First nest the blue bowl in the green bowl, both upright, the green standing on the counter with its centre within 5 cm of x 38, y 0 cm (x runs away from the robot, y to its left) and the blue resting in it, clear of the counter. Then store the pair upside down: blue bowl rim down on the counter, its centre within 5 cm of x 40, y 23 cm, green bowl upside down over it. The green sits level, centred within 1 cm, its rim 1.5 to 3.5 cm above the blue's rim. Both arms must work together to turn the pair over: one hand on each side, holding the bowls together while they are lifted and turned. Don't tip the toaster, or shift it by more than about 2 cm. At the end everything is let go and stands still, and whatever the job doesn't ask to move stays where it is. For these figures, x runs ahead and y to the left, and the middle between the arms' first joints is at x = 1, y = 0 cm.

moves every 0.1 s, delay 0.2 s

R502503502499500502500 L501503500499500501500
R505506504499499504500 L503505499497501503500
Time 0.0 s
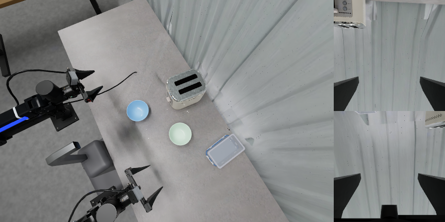C574 R488656234584509554446495584092 L420656339585511551448503585092

R510512509497498508495 L506511497494502506496
R514514513496497511495 L509514496492502508500
R518518517495497513491 L512519495489502511492
R520520519496497514493 L513520496488502512494
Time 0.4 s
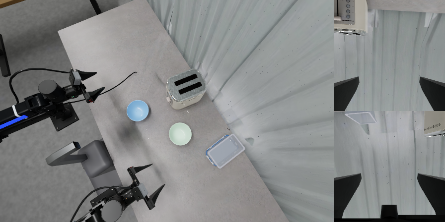C574 R491661235582519554446493584090 L422660338585520549449504586090

R514512514498497509500 L509511497492502507500
R515512514497497510494 L509511497492502507494
R518518516495497513494 L512515495490503509495
R514516513497498511500 L510512495492503507500
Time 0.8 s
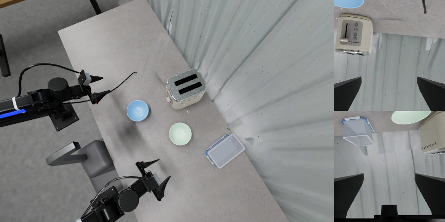C574 R497669241575537555445489583081 L425668337581539544449508586083

R513517513497497511494 L511512495492503507494
R517521516495497514494 L514516495490503509494
R513517513496497512500 L511512495492503507500
R512520512495497513494 L511512495491503507495
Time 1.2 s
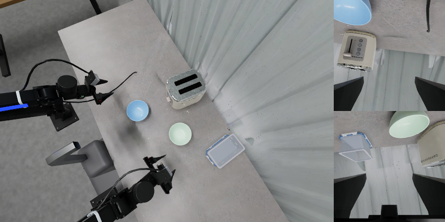C574 R503676246566552554445485582073 L428675336576555536450512586076

R516525515494497516494 L513517494489503510495
R512520512495498512500 L510515495491502508500
R510521511495497513494 L509515494491503508494
R514525515494496516494 L512518494489503511495
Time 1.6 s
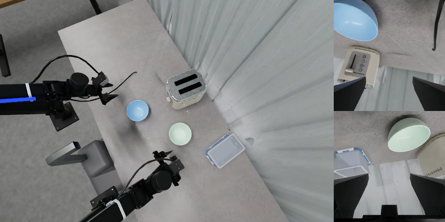C574 R510684251553568551446480582066 L432682334568569526451517585070

R510521512495497513500 L509515494491503509500
R509523511495497514493 L509516494491503509494
R512525513494497515494 L510519494489503510494
R510522511495497513500 L509516494491503509500
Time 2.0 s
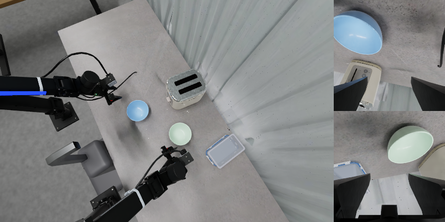C574 R516691256539578549447476582059 L436688332559579515451520585063

R505520508495497512495 L508515494491502509495
R506518508496497511495 L508516494490502509495
R505517507496497510500 L507516493490503509500
R501513504497498507500 L504511495493502506500
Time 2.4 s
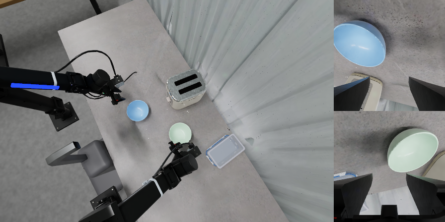C574 R521697260528585545449473582053 L439694331550586506450523583057

R499510502498498505500 L503508496495502505500
R499508502498498504500 L504508496495502505500
R499508502499498504500 L503509496495502505500
R499508502499499504500 L503508496495502504500
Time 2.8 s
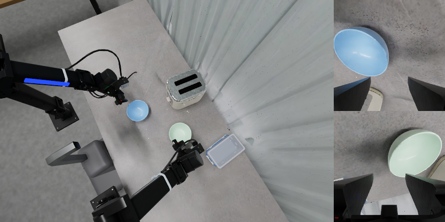C574 R523700262521588543450472582052 L441698330543590498449526582056

R498507501499499504500 L502507496496502504500
R498506501499499503500 L502507497496501504495
R497505500 L502508496496501504495
R497505500 L501506496497501503500
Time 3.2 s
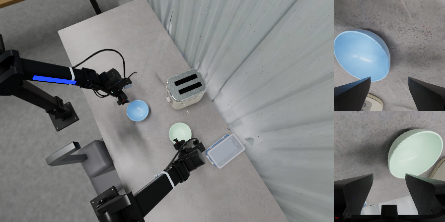C574 R523701262518589543450471582052 L442701329538592493448528581054

R497505500 L500503497498501502500
R497505500 L500501497
R498503500 L500501497
L499502497
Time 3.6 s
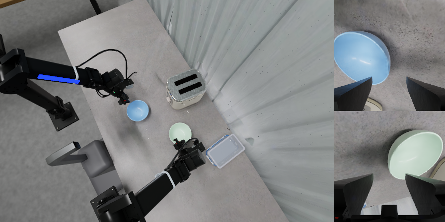C574 R523702262517589542450471582052 L443702329536593491448528581051

L499502498
L500501498
hold
hold
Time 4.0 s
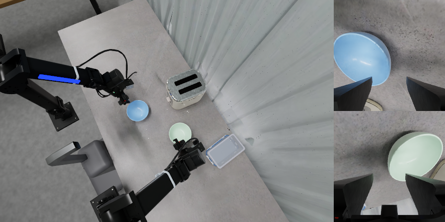C574 R523702262517589542450471582052 L443702329535593490448528581051

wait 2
R500503501 L501502500
R501505502 L502505500
R503511506 L505511499
R504516509 L508516499
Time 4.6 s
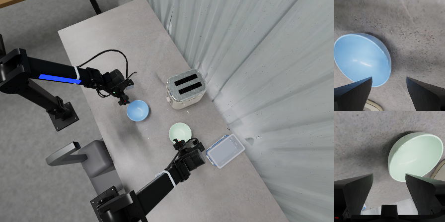C574 R523703262516589542450471582052 L443703328535593489448528581051

R505520511500500499493 L510520498500500499494
R506521512500500498493 L510522499500500499494
R506518510500501498493 L509518499500499499493
R505514508 L508514500500499498495
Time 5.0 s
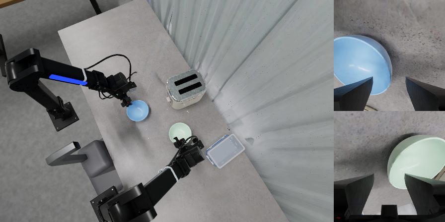C574 R523710266515589542449470581047 L445710327534593489449529581048

R505508505 L507508501
R504505503 L505505501
R503502501500501499460 L503502500501499499460
R502501500500501499460 L502501500501499500460
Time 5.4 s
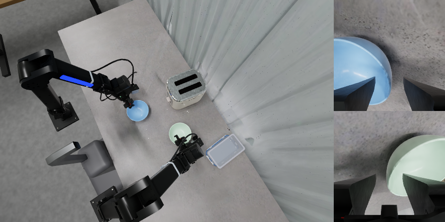C574 R525714268516589542449471581042 L447715327535593488449529581042

R501501499500501500472 L501500501500499500473
R501501499500501500492 L499501502500499500493
R501500500500501500494 L500500501500499500493
R501500500500501500494 L500500501500500500493
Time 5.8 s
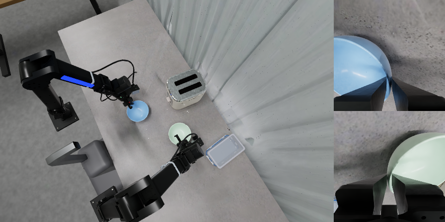C574 R525715269517589543449471581007 L448715327535593489449529581008

R501500499500500500494
R499498498 L500496501
R497495498 L500491501
R493488496 L502482505
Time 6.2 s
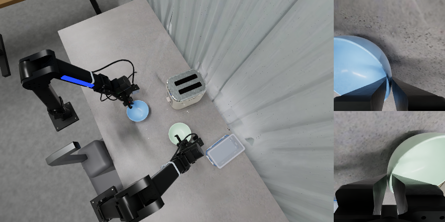C574 R525715268517589543450470581007 L448715327535593489449529581008

R491481494 L504475509
R491479495 L505473514
R492483495 L504476515
R493487496 L503480514
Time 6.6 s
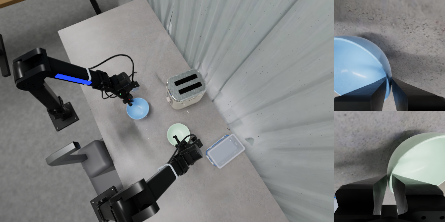C574 R522710267517589543450471581007 L449707330535593489449529581008

R495490497 L503485511
R497493498 L503488509
R498495499 L503490508
R498495499 L503492506
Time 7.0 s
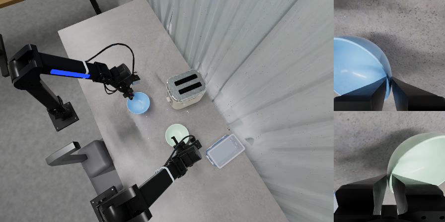C574 R520707265517589542450471581007 L451702335535593489448529581008

R499495499 L502493505
R499496500 L501495503
R499497500 L501495503
R499497500 L502495504
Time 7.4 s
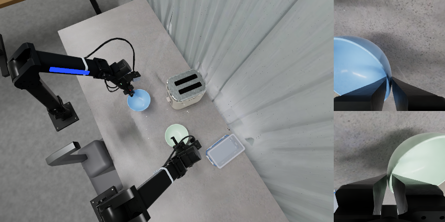C574 R520706265516589542450471581007 L452699338535593489449529581008

R500497500 L503495504
R500497500 L502497502
R500498500
hold
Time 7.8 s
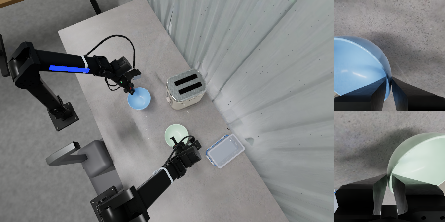C574 R519706265516589542450471581007 L452698340535593489449528581008

hold
hold
hold
hold
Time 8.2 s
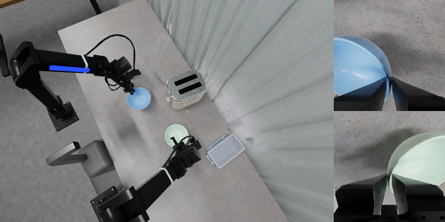C574 R520705265517589542449471581007 L452697340535593489449529581008

hold
R495500503
R491500507
R481501515
R475502519
R471503522
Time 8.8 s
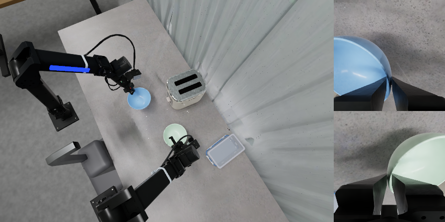C574 R516705267516589543449470581007 L452697340535593488449529581008

R472502522 L500500500
R473502521 L499500500
R473502521500503499494 L499500501
R473502521500503499494
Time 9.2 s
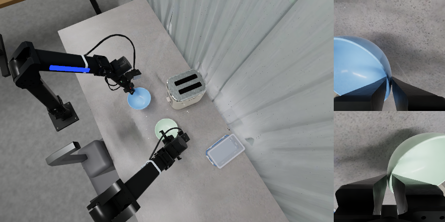C574 R505707274515589543448470580007 L452697340535593488449529581008

R473502521
R474505520
R474509520
R482512515
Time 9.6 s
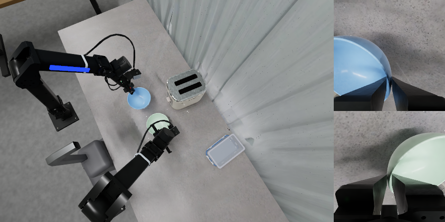C574 R493708282515589543448470580007 L452697340535593488449529581008

R489515509
R498513503499503498494
R502511502 L499500501
R503508501
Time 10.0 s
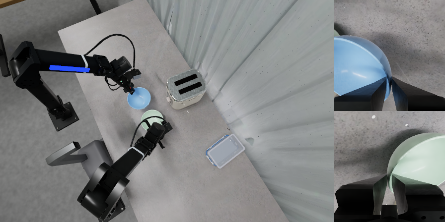C574 R486712287515589542449470581007 L452697340535593488449529581008

R503505500
R503502500500501499524
R502502500500501499524
R502498498501500501519
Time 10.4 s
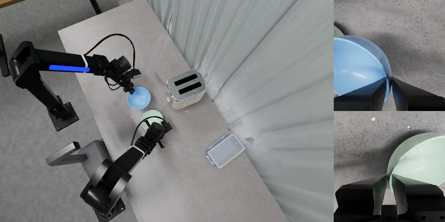C574 R486714288516589542449471581010 L452697341535593488449529581008

R502495497501500503500
R502486493503498507506
R502480492505496510505
R503477489507495514509
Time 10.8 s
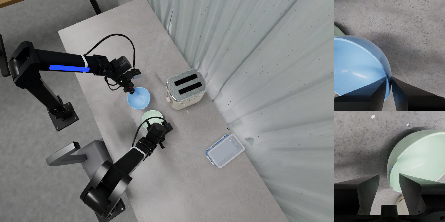C574 R486712287513589544450467580032 L452697341535593488449529581008

R502479487508493516507 L499500501
R502486485509493518510 L500500501
R503491485509492518507 L500500500
R500496491505494512500
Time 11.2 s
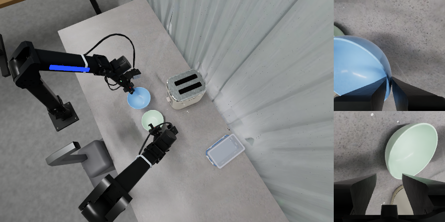C574 R489704283495584554453450573042 L452697341535593488449529581008

R499498491504495510507
R500498492505495511507
R502499490505495511500
R499500493503496507500
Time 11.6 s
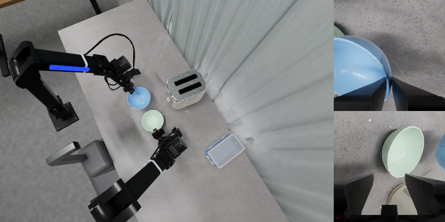C574 R490701280478576561458436565051 L452697341535593488449529581008

R498499495503497507505
R500499495503497507505
R501499493503497508500
R499500494503497507500
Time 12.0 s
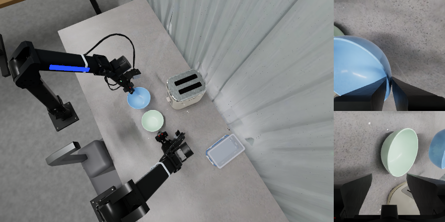C574 R492700278469570564462429559056 L452697341535593488449529581008

R498500495502497506500
R498500495502497506500
R498501497501498504500
R497502498
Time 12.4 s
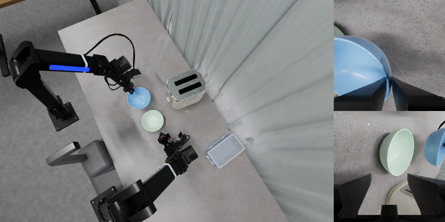C574 R493699276463565566466424555058 L452697341535593488449529581008

R497501499
R497501499
R497501499
R497501500
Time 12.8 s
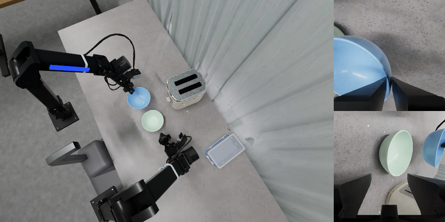C574 R493699276461564566467423554058 L452697341535593488449529581008

R498501500
R498501500
hold
hold
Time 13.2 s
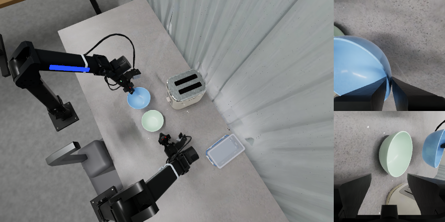C574 R493699275460564566467423554058 L452697341535593488449529581008

hold
L503500496
L506500492
L512500481
L516501474501499501493
L520501469
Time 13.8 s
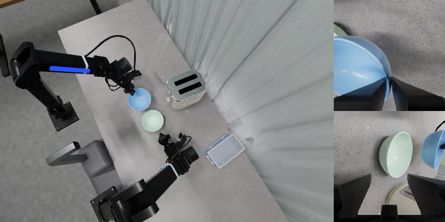C574 R492699275460564566467423554058 L454697338535593488450530581008

L520502470501498502493
L519502475502498502493
L519503475
L519505473
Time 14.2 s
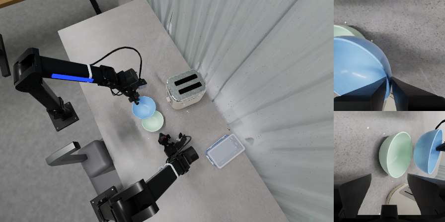C574 R492699275460564566467423554058 L460698325534593488450529582008

L515505479
L513509484
L512514488501498501493
L509518492
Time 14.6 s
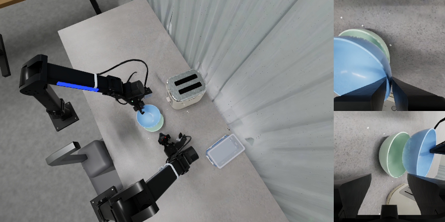C574 R492699275460564566467423554058 L467699315533594488450528582008

L505520497
L503517503
L501515503
L500510503
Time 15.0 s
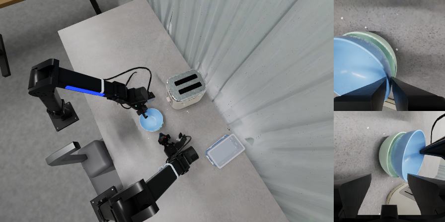C574 R492699275460564566467423554058 L469706311532594489449528581008

L500506503
L499504503502499501516
L499504503502499501516
L499504502501499501512
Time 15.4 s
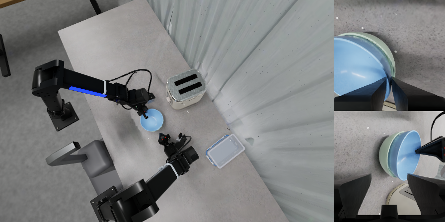C574 R492699275460564566467423554058 L469708312533594489449528581009

L499504503
L498504503
L499502503
L499501502
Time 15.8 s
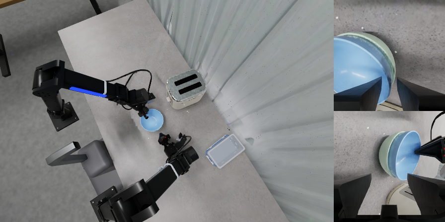C574 R492699275460564566467423554058 L469708312533594489448527581022

L499500501499501500500
L499498501497501500500
L499495501492502498507
L499492499488504497507
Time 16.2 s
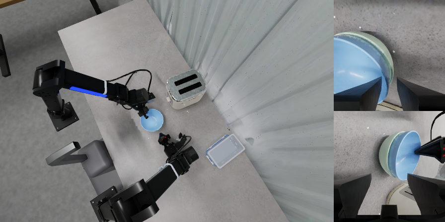C574 R492699275460564566467423554058 L469708312533594489448527581022

R499501502 L500490499483505496511
R498502503 L499489497481506495508
R496503508 L500491497480506494512
R494504512 L500494495479507494509
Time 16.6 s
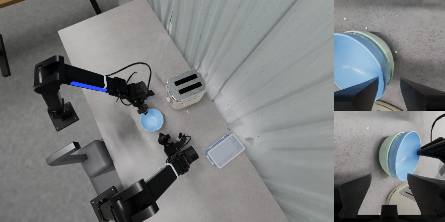C574 R492699276460563566467423554058 L469706313535590474451541577033

R492504515 L500495495480506495513
R493504514 L500495495483506495509
R495504512 L500495495487505496505
R498503507 L500496496491504497500
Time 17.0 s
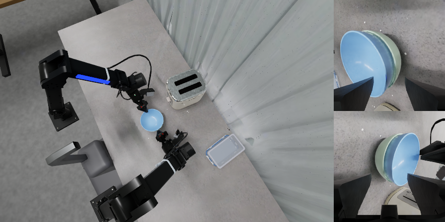C574 R488701281459563566467422554058 L469705313538577449459563565051

R499503506 L501496497492503497507
R499503505 L500496497492503497507
R498503506 L500496497492503497500
R498503506 L500496497492503497500
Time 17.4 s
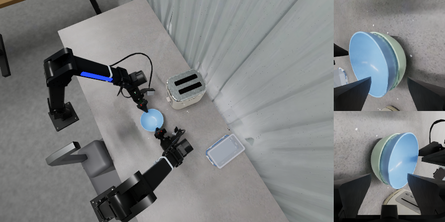C574 R487701283459563566468422554058 L469704313539572442462570561056

R500503504 L500497497494502498500
R500503503 L500497497495502498500
R500503503 L500496497494502498500
R500502503 L500497497495502498500
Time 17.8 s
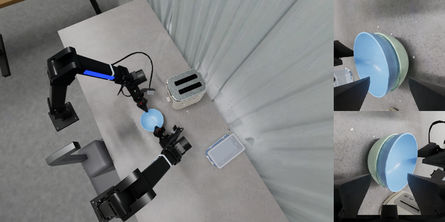C574 R486702285459563566468422554058 L469704313539567437464574556058

R501502501 L499497497497501499500
R502502500 L500497497
R502502499 L500497498
R502502500 L500497497
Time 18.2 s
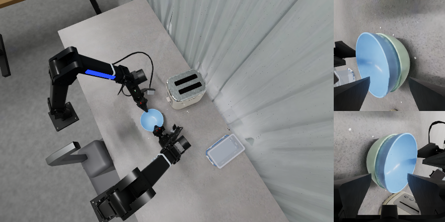C574 R485702286459563566468422554058 L469704313539564434465576554058

R502502500 L500497498
R502501500 L500498499
hold
hold
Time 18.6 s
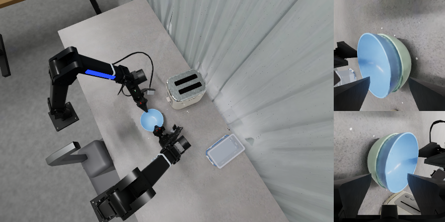C574 R485703286459563566468423554058 L469704312539564433466577553058

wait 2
R499503501 L501502499
R498506502 L502506497
R496513505 L504513495
R495518506 L505520493
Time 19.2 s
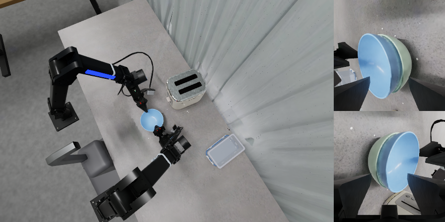C574 R486703286460564566468423555058 L469704312539563433466577553058

R495522508 L504525493
R496521508 L505525493
R498514506501501500500 L503518496
R498511504 L503515497
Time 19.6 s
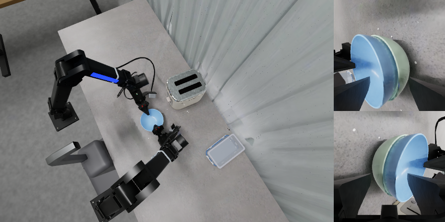C574 R484711288459564565468423555058 L471710310539563433467578553058

R499510504 L503515498
R497510504 L502515497
R498507503 L502511499
R499506503 L502510499
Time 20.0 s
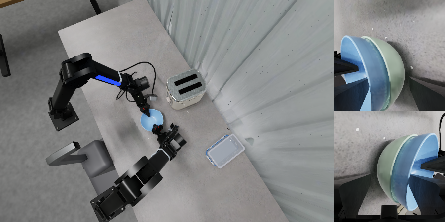C574 R483715290460563566469423555058 L472715308539562432467578553058

R499506503 L502510499
R498507503 L502511499
R499505502 L501510500
R499507501 L501509500
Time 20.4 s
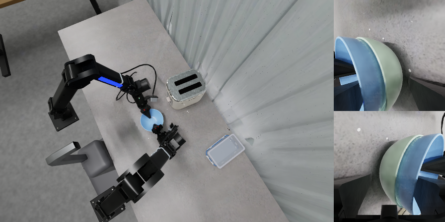C574 R482718291460563567469422554058 L472718307539562432467578553058

R498509500 L500510500
R499508499 L500510501
R499508498497500499500 L499509501502499502500
R499508497496500499500 L498509501503499503500
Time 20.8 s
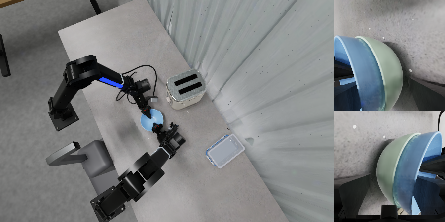C574 R482717292459560568469420552058 L473718306540561431468579552058

R499508496496500499500 L498510502503499503500
R499509496496500498500 L497510502503499503500
R499508496497500498500 L497509502503499502500
R499508496497500498500 L497509502503499502500
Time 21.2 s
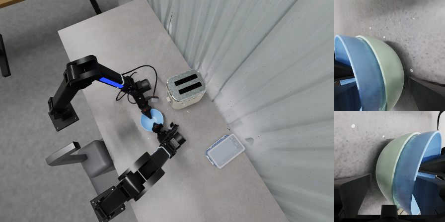C574 R482717293459560568470420552058 L474718306540561431468580552058

R499508496497500498500 L497509502503499503500
R499508496496500498500 L497509502503499503500
R500508496496500499500 L497509502503499503500
R500508496496500499500 L497508502503499503500
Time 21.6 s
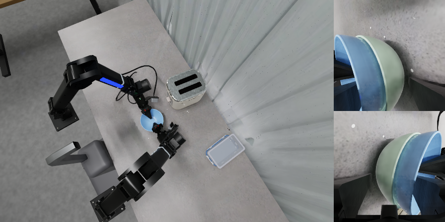C574 R482717293459560568469420552058 L474718306540560431469580551058

R499508496497500498500 L497508502503500503500
R499508496497500498500 L497508502503500503500
R500508496497500498500 L497509502503500502500
R499508496496500498500 L497509502503499502500
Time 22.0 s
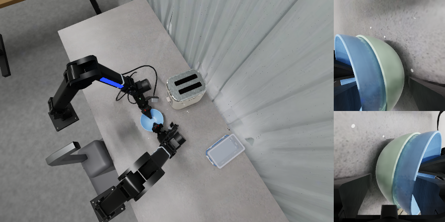C574 R482717293459560568469420552058 L474718306540560431468580551058

R499508496496500499500 L497508502503499502500
R499505498496500499494 L499504501503499502494
R500501499497500498493 L500500500503500503494
R498502501497500499490 L501500498503500503490
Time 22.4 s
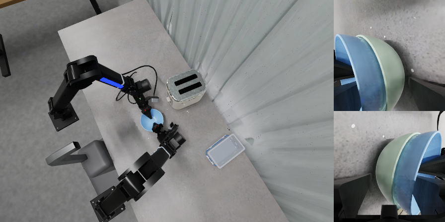C574 R482718293459561568469421553056 L474718306540560431468580551055

R497501503499500500493 L501500496501500502493
R497500504500500500493 L502500496500500500493
R497500504500500501495 L502499496
R497500503501500501495 L503499496
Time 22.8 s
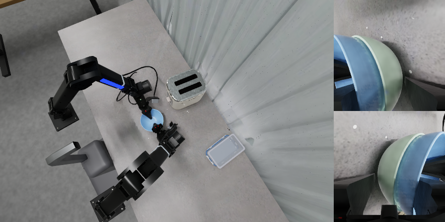C574 R482719293460564566468423555045 L474719306539564434466577554045

R498500503 L502499496
R498499503 L502499497
R498500503 L502499497
R498499503 L501499497
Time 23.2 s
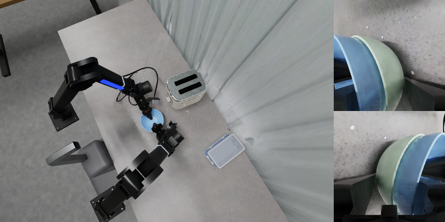C574 R481719294460564566468423555041 L475719305539564434466577554043

R498499503 L501499497
R498498503501500500504 L501497498
R498497503502500499500 L500496497499500498500
R498494503503499499507 L500493497499500498506
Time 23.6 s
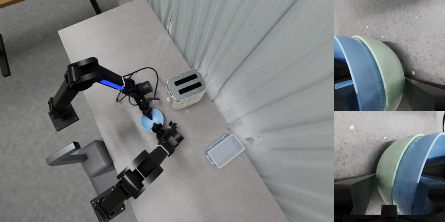C574 R481719294460564566469423555041 L475719305539564434466577554043

R498491503503499500505 L501490497498501498506
R498487502504499501505 L500486497496501498506
R498484502505499503500 L500483498495501497500
R500478502508499504506 L501477498492501495505
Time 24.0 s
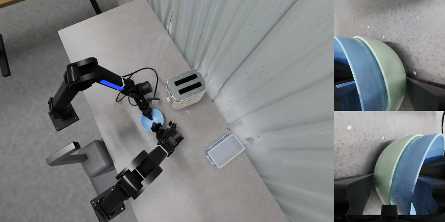C574 R481719294461563567468423555047 L475719304540564434467577554048

R500473503510499505500 L503472499490501493500
R501471503513499507507 L503470499488501491508
R501470503514499508505 L502469499487501491506
R501469502516499509508 L502468499485501489509
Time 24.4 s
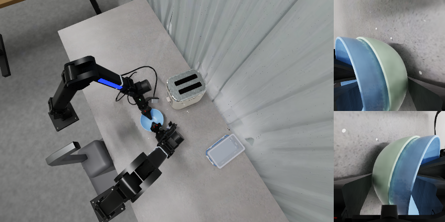C574 R480714294459559570471419551054 L474715304541559431468581550054

R501468502517499509506 L503467500484501488506
R501469502518499509508 L502468501484501488508
R501469501518499509506 L502468501484502488505
R501471501517498508506 L501470500484502488506
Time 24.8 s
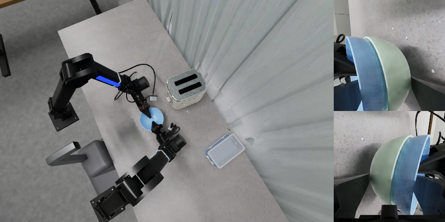C574 R481707293454543578480410538065 L474708305547543423476590536066

R501473500517498508500 L500472500484502488500
R500476499516498508500 L499476500486502489500
R500478499514498507500 L498478500487503490500
R500480499513497506500 L498480500489503491500
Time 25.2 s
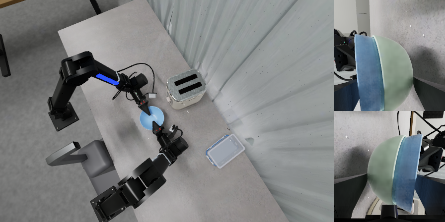C574 R481702293453529583486404525071 L474702306551529419484596524071

R500482498512497505500 L498482500490503492500
R500484497511497505505 L498484501491503493505
R500484497510498505505 L498485501492503493505
R500485498509497504500 L497486501493503494500
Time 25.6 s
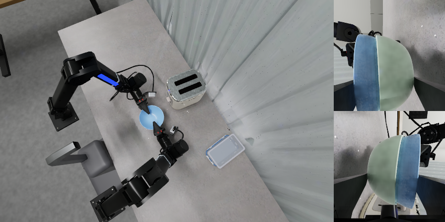C574 R482700293451517586492402515072 L475699306553517417490599514073

R501485498508497503500 L497486501494503494500
R500486497507497502500 L496487501494503494500
R500488496507497502500 L496488501495503495500
R499489496506497502500 L496488500496503495500
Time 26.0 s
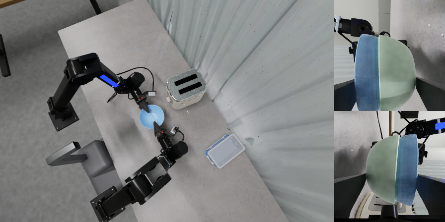C574 R482698293451509587496400508075 L475698306554509416494600507076

R499489497506497502500 L496488500496503496500
R499490497505497502500 L496490500497504496500
R499491496505497501500 L495491500497504496500
R499491496504497501500 L495493501498504496500
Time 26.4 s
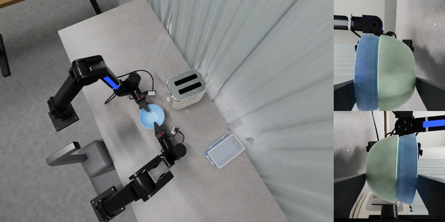C574 R483697293451505587499400505075 L475697307554505416496600503076

R499492496504496500500 L495493501499503496500
R499493497503497499500 L496493501499503497500
R499494497502497499500 L496494500500503498500
R499496497 L497494500501503498500
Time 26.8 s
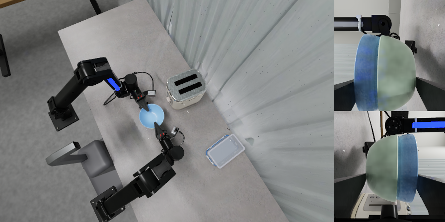C574 R483696292450501587500400501075 L475696307554500416498600499076

R500497498 L497495500501503498500
L498496500501502498500
L499497500
L499498500
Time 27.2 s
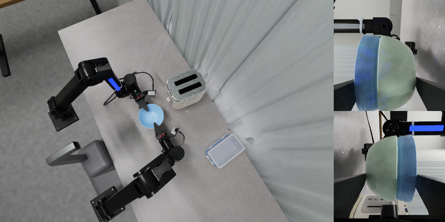C574 R482695292449501586500400501075 L474695307552500415499600499076

hold
hold
hold
hold
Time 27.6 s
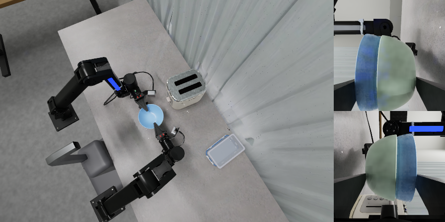C574 R482695292448500586499400500075 L474695307552500414499600500076

R500500500500500500494 L500500500500500500494
R500500500500500500494 L500500500500500500494
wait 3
R500500500504500494507 L500500500504500493506
R500500500508500487500 L500500500508500486500
R499500500515500475500 L500500500515500475500
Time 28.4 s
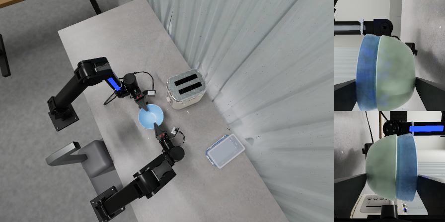C574 R483695292448500586499400500073 L474695307552500414500600500075

R499501500520500467500 L500500500520500467500
R499501500525500459500 L500501500525500459500
R499501500528500455500 L500501500528500455500
R499501500530500451500 L500501500530500451500
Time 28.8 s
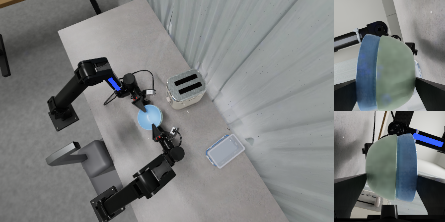C574 R483694292449500586462410478073 L474694307552500414537590522075

R499501500531500449500 L500501500531500449500
R499501500532499448500 L500500500532500448500
R499502500532499447500 L499501500533500447500
R498501500532499447500 L499502499532500448500
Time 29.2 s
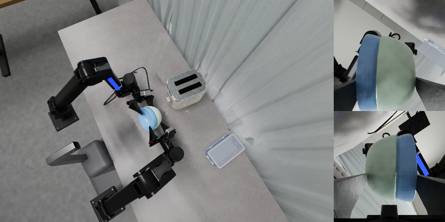C574 R483694292449500586424453455073 L474694307552500415575547546075

R498501499532499448500 L499501499532500448500
R498501499532499448500 L499501499532501448500
R498502499531499449500 L499502499532501449500
R498502499530499451500 L498502499530501451500
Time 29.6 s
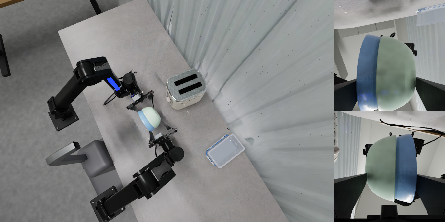C574 R483694292449500586420538453072 L474694307553500415579462549075

R497502499529499453500 L498502499529501453500
R497502498527499455500 L497502498527501455500
R496503498526499457500 L497504498526501458500
R497503499521499465500 L497503498521501467500
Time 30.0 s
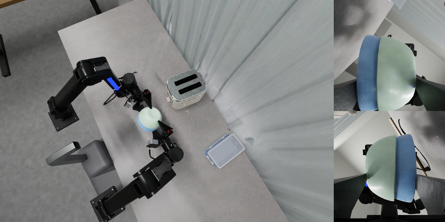C574 R483694292449500586463590478072 L474694307553500415536410523075

R497503499516499473500 L498503499517501474500
R497503499508499486514 L498503499509501487514
R498503500503499495506 L499504499502501496505
R499502500 L500503499
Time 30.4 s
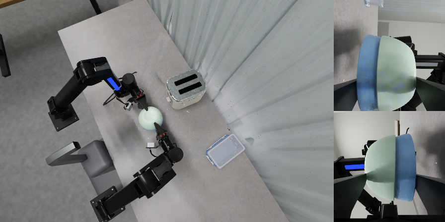C574 R483694292449500586497600499075 L474694307552500415502400502077

R498502500 L499503499498500503500
R498503499498500503500 L499504499498500504500
R498503499498500503500 L499504499498500504500
R499502500 L500502500
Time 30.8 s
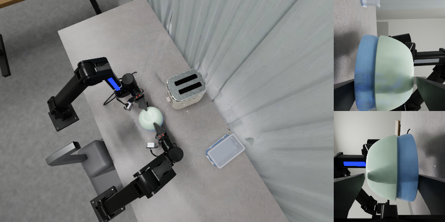C574 R483694292448500586501600501079 L474694307552500414499400500080

hold
hold
hold
hold
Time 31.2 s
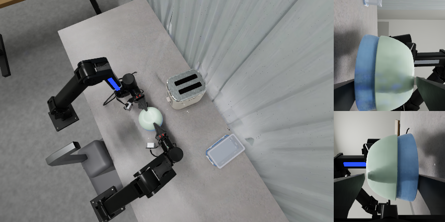C574 R483694292448500586499600500079 L474694307552500414500400501080

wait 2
R497500507 L496501507500497501500
R494500514499499500500 L492501514500495501500
R491500521 L489500521501493500500
R491500524499499499500 L488498524502492499500
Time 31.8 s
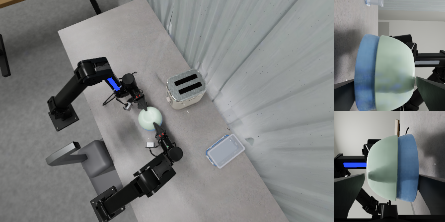C574 R482695293448500585499600499079 L473695308553500415503400502080

R491499527499500498513 L487498526502491499500
R489499529498500499513 L486499528501491500500
R488498532498500498508 L484500530502490500500
R487497534498499497500 L482500532502489499500
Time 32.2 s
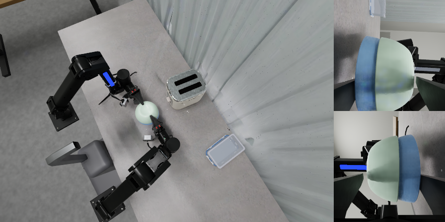C574 R477695304446502584498600496091 L467695319563501422504400502080

R490498527499500497500 L486500525502491499500
R490500527499500497500 L486500525503492499500
R489501530499500497500 L484500527503491499500
R485503534498499497500 L482501530502490499500
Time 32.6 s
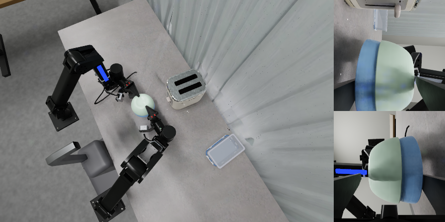C574 R472695314444505583501600494091 L462696328572503430505400501080

R484505533497499496500 L481502530502490500500
R486506533497500496500 L482501530503491500500
R491505524498500496500 L486501521502494500500
R491506521497500496500 L487502518502495500500
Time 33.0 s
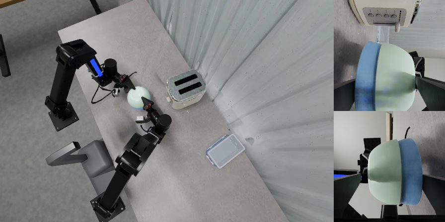C574 R466695327443510582504600491091 L455697340581505441506400500080

R492506522496501495500 L487503519503494500500
R492506521496501494500 L488503518503494499500
R493507516496500494500 L490504515502495499500
R498509508496500495500 L494503509502497499513
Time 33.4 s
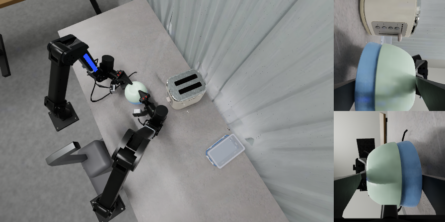C574 R462697336443516581509599486091 L451698348586507449508400499080

R501509504496501496500 L496503506502499499513
R502509502496501496500 L498502504501499499508
R502508502497501496500 L499502502
R502506501498500497500 L499503501
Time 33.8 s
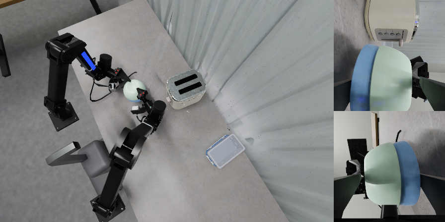C574 R460701339445525580514597479091 L449700352588507452507400498092

R502505500 L499504500502500500500
R503506500500500497500 L500505500
R503507500 L500506500503500502500
R503507500499500497500 L501506499505500504500
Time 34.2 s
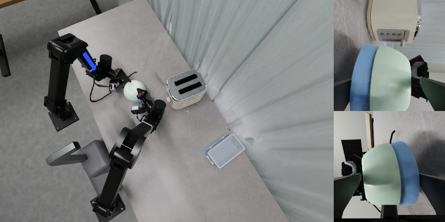C574 R460703339446529579516596476091 L448702351588508453508400498092

R503508500 L502509497506499507500
R502508501499500498500 L502510495507499509500
R502509501499501498500 L503509495507499509500
R503507501499501497500 L502506497506500507500
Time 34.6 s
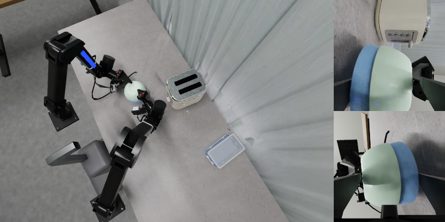C574 R460707339446532578518595474091 L449705351587516454515401494092

R502506500499500497500 L502505498505500505500
R503505500499500497500 L501502499503500504500
R504505499499500498500 L502501499503500503500
R506503496499500498500 L502499499503500504500
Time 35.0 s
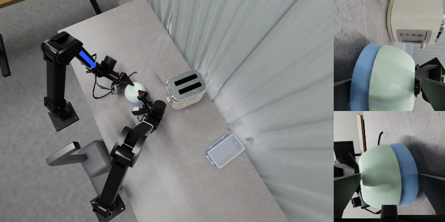C574 R461710339448535578519594471091 L449708350585528456525404488092

R508501493 L502499499503500504500
R511498489500502498500 L502497499503499506500
R512496486500503499500 L502497498504499508500
R514493485501503499500 L501497499504499509500
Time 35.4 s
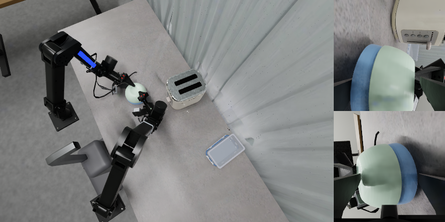C574 R462711337448537577521593469092 L450708349584534457531406485092

R514489486502503499500 L500499499504499509500
R515485485503504499500 L497500502503500507500
R514483484503504499500 L496500504503501505500
R515482484502504499500 L494500505503501504500
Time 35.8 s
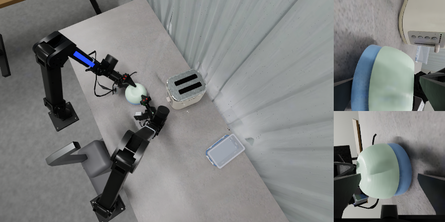C574 R466709330452538579519592466092 L450708349580545460542411482092

R516480483502504499500 L493500506503500503500
R514481484502503499500 L494502505501500500500
R512484486502503499500 L495503505500500497500
R507489492 L497502503500501497500
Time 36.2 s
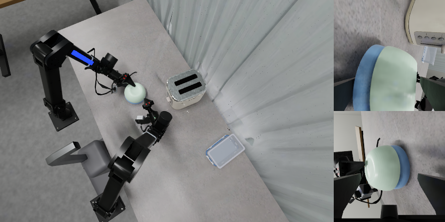C574 R471704324457538582517592466092 L448709351577551462546414479092

R506490494 L497502502499501496500
R506490493502501500500 L497502503499501495500
R505491494 L497501502499501496500
R505491495 L497499503500501497500
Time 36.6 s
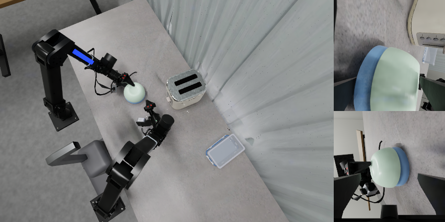C574 R474700320460538583517592466092 L447711352578549461545413480092

R504491496 L497497503
R504491496502500499500 L496498502
R503493496 L495498503499501499500
R503493497502500499500 L495498503500500500500
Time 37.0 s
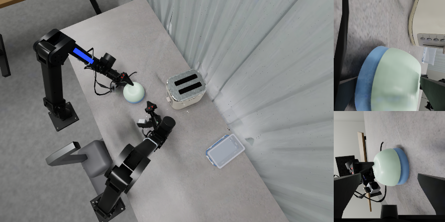C574 R475699318461538584516593466092 L445712354579548462544412480092

R504493497 L494498503
R503494498 L496499503
R502495500 L498498502
R501496500 L500498501
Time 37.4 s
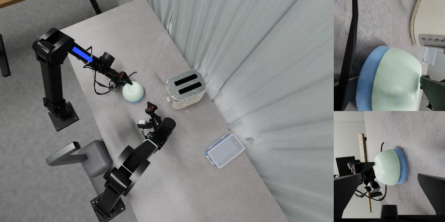C574 R476697316462537585516593466092 L443712355579549462545413480092

R501496500
R500496500
R501496500
R501497500
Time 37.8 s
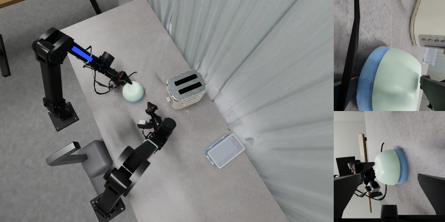C574 R476697316462537585516593466092 L443712356579549462544413480092

R501498500
hold
hold
hold
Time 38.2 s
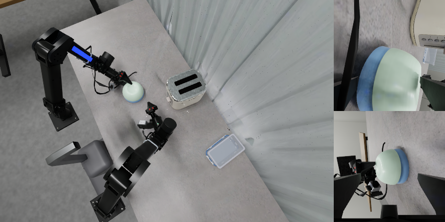C574 R476696316461536585516593467092 L443712356579549462544413480092

hold
L498499501
L496499503500499500500
L492498507499496499500
L489497510499494498500
L484491515499491497500
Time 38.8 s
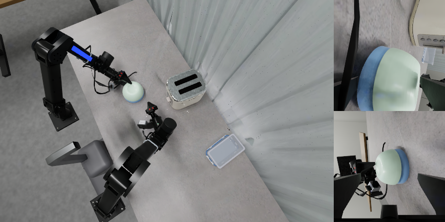C574 R477696316461536585516593467092 L442712356579548462544412480092

L482485519500489496500
L478479523500486496500
L475475525499484497500
L477474524499486497500
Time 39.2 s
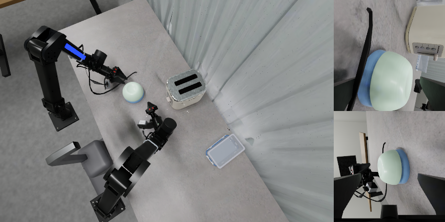C574 R477696316461536585516593467092 L436708362585544472542410487092

L478475522499487497500
L484483514499491499500
L490489510499494500500
L496495504499497500500
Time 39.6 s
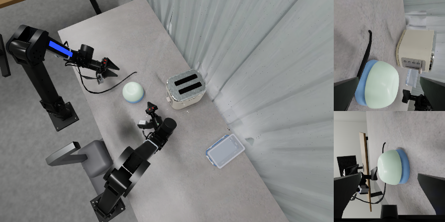C574 R477696316461536585516593468092 L427698371591539487539408495092

L498499501
hold
hold
hold
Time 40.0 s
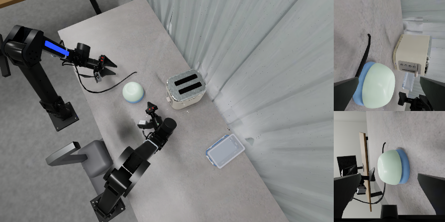C574 R477696316461536585516593468092 L425696372592539490539408498092

hold
hold
hold
hold
hold
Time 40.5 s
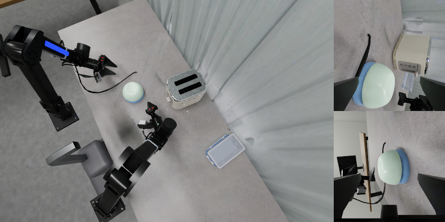C574 R477696316461536585516593468092 L425696372592539490539408498092

hold
hold
hold
hold
hold
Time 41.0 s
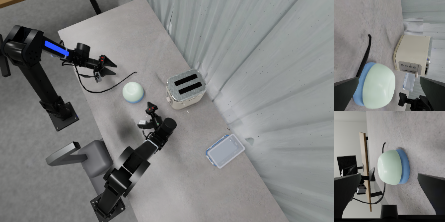C574 R477696316461536585516593468092 L425696373592539491539408498092

done
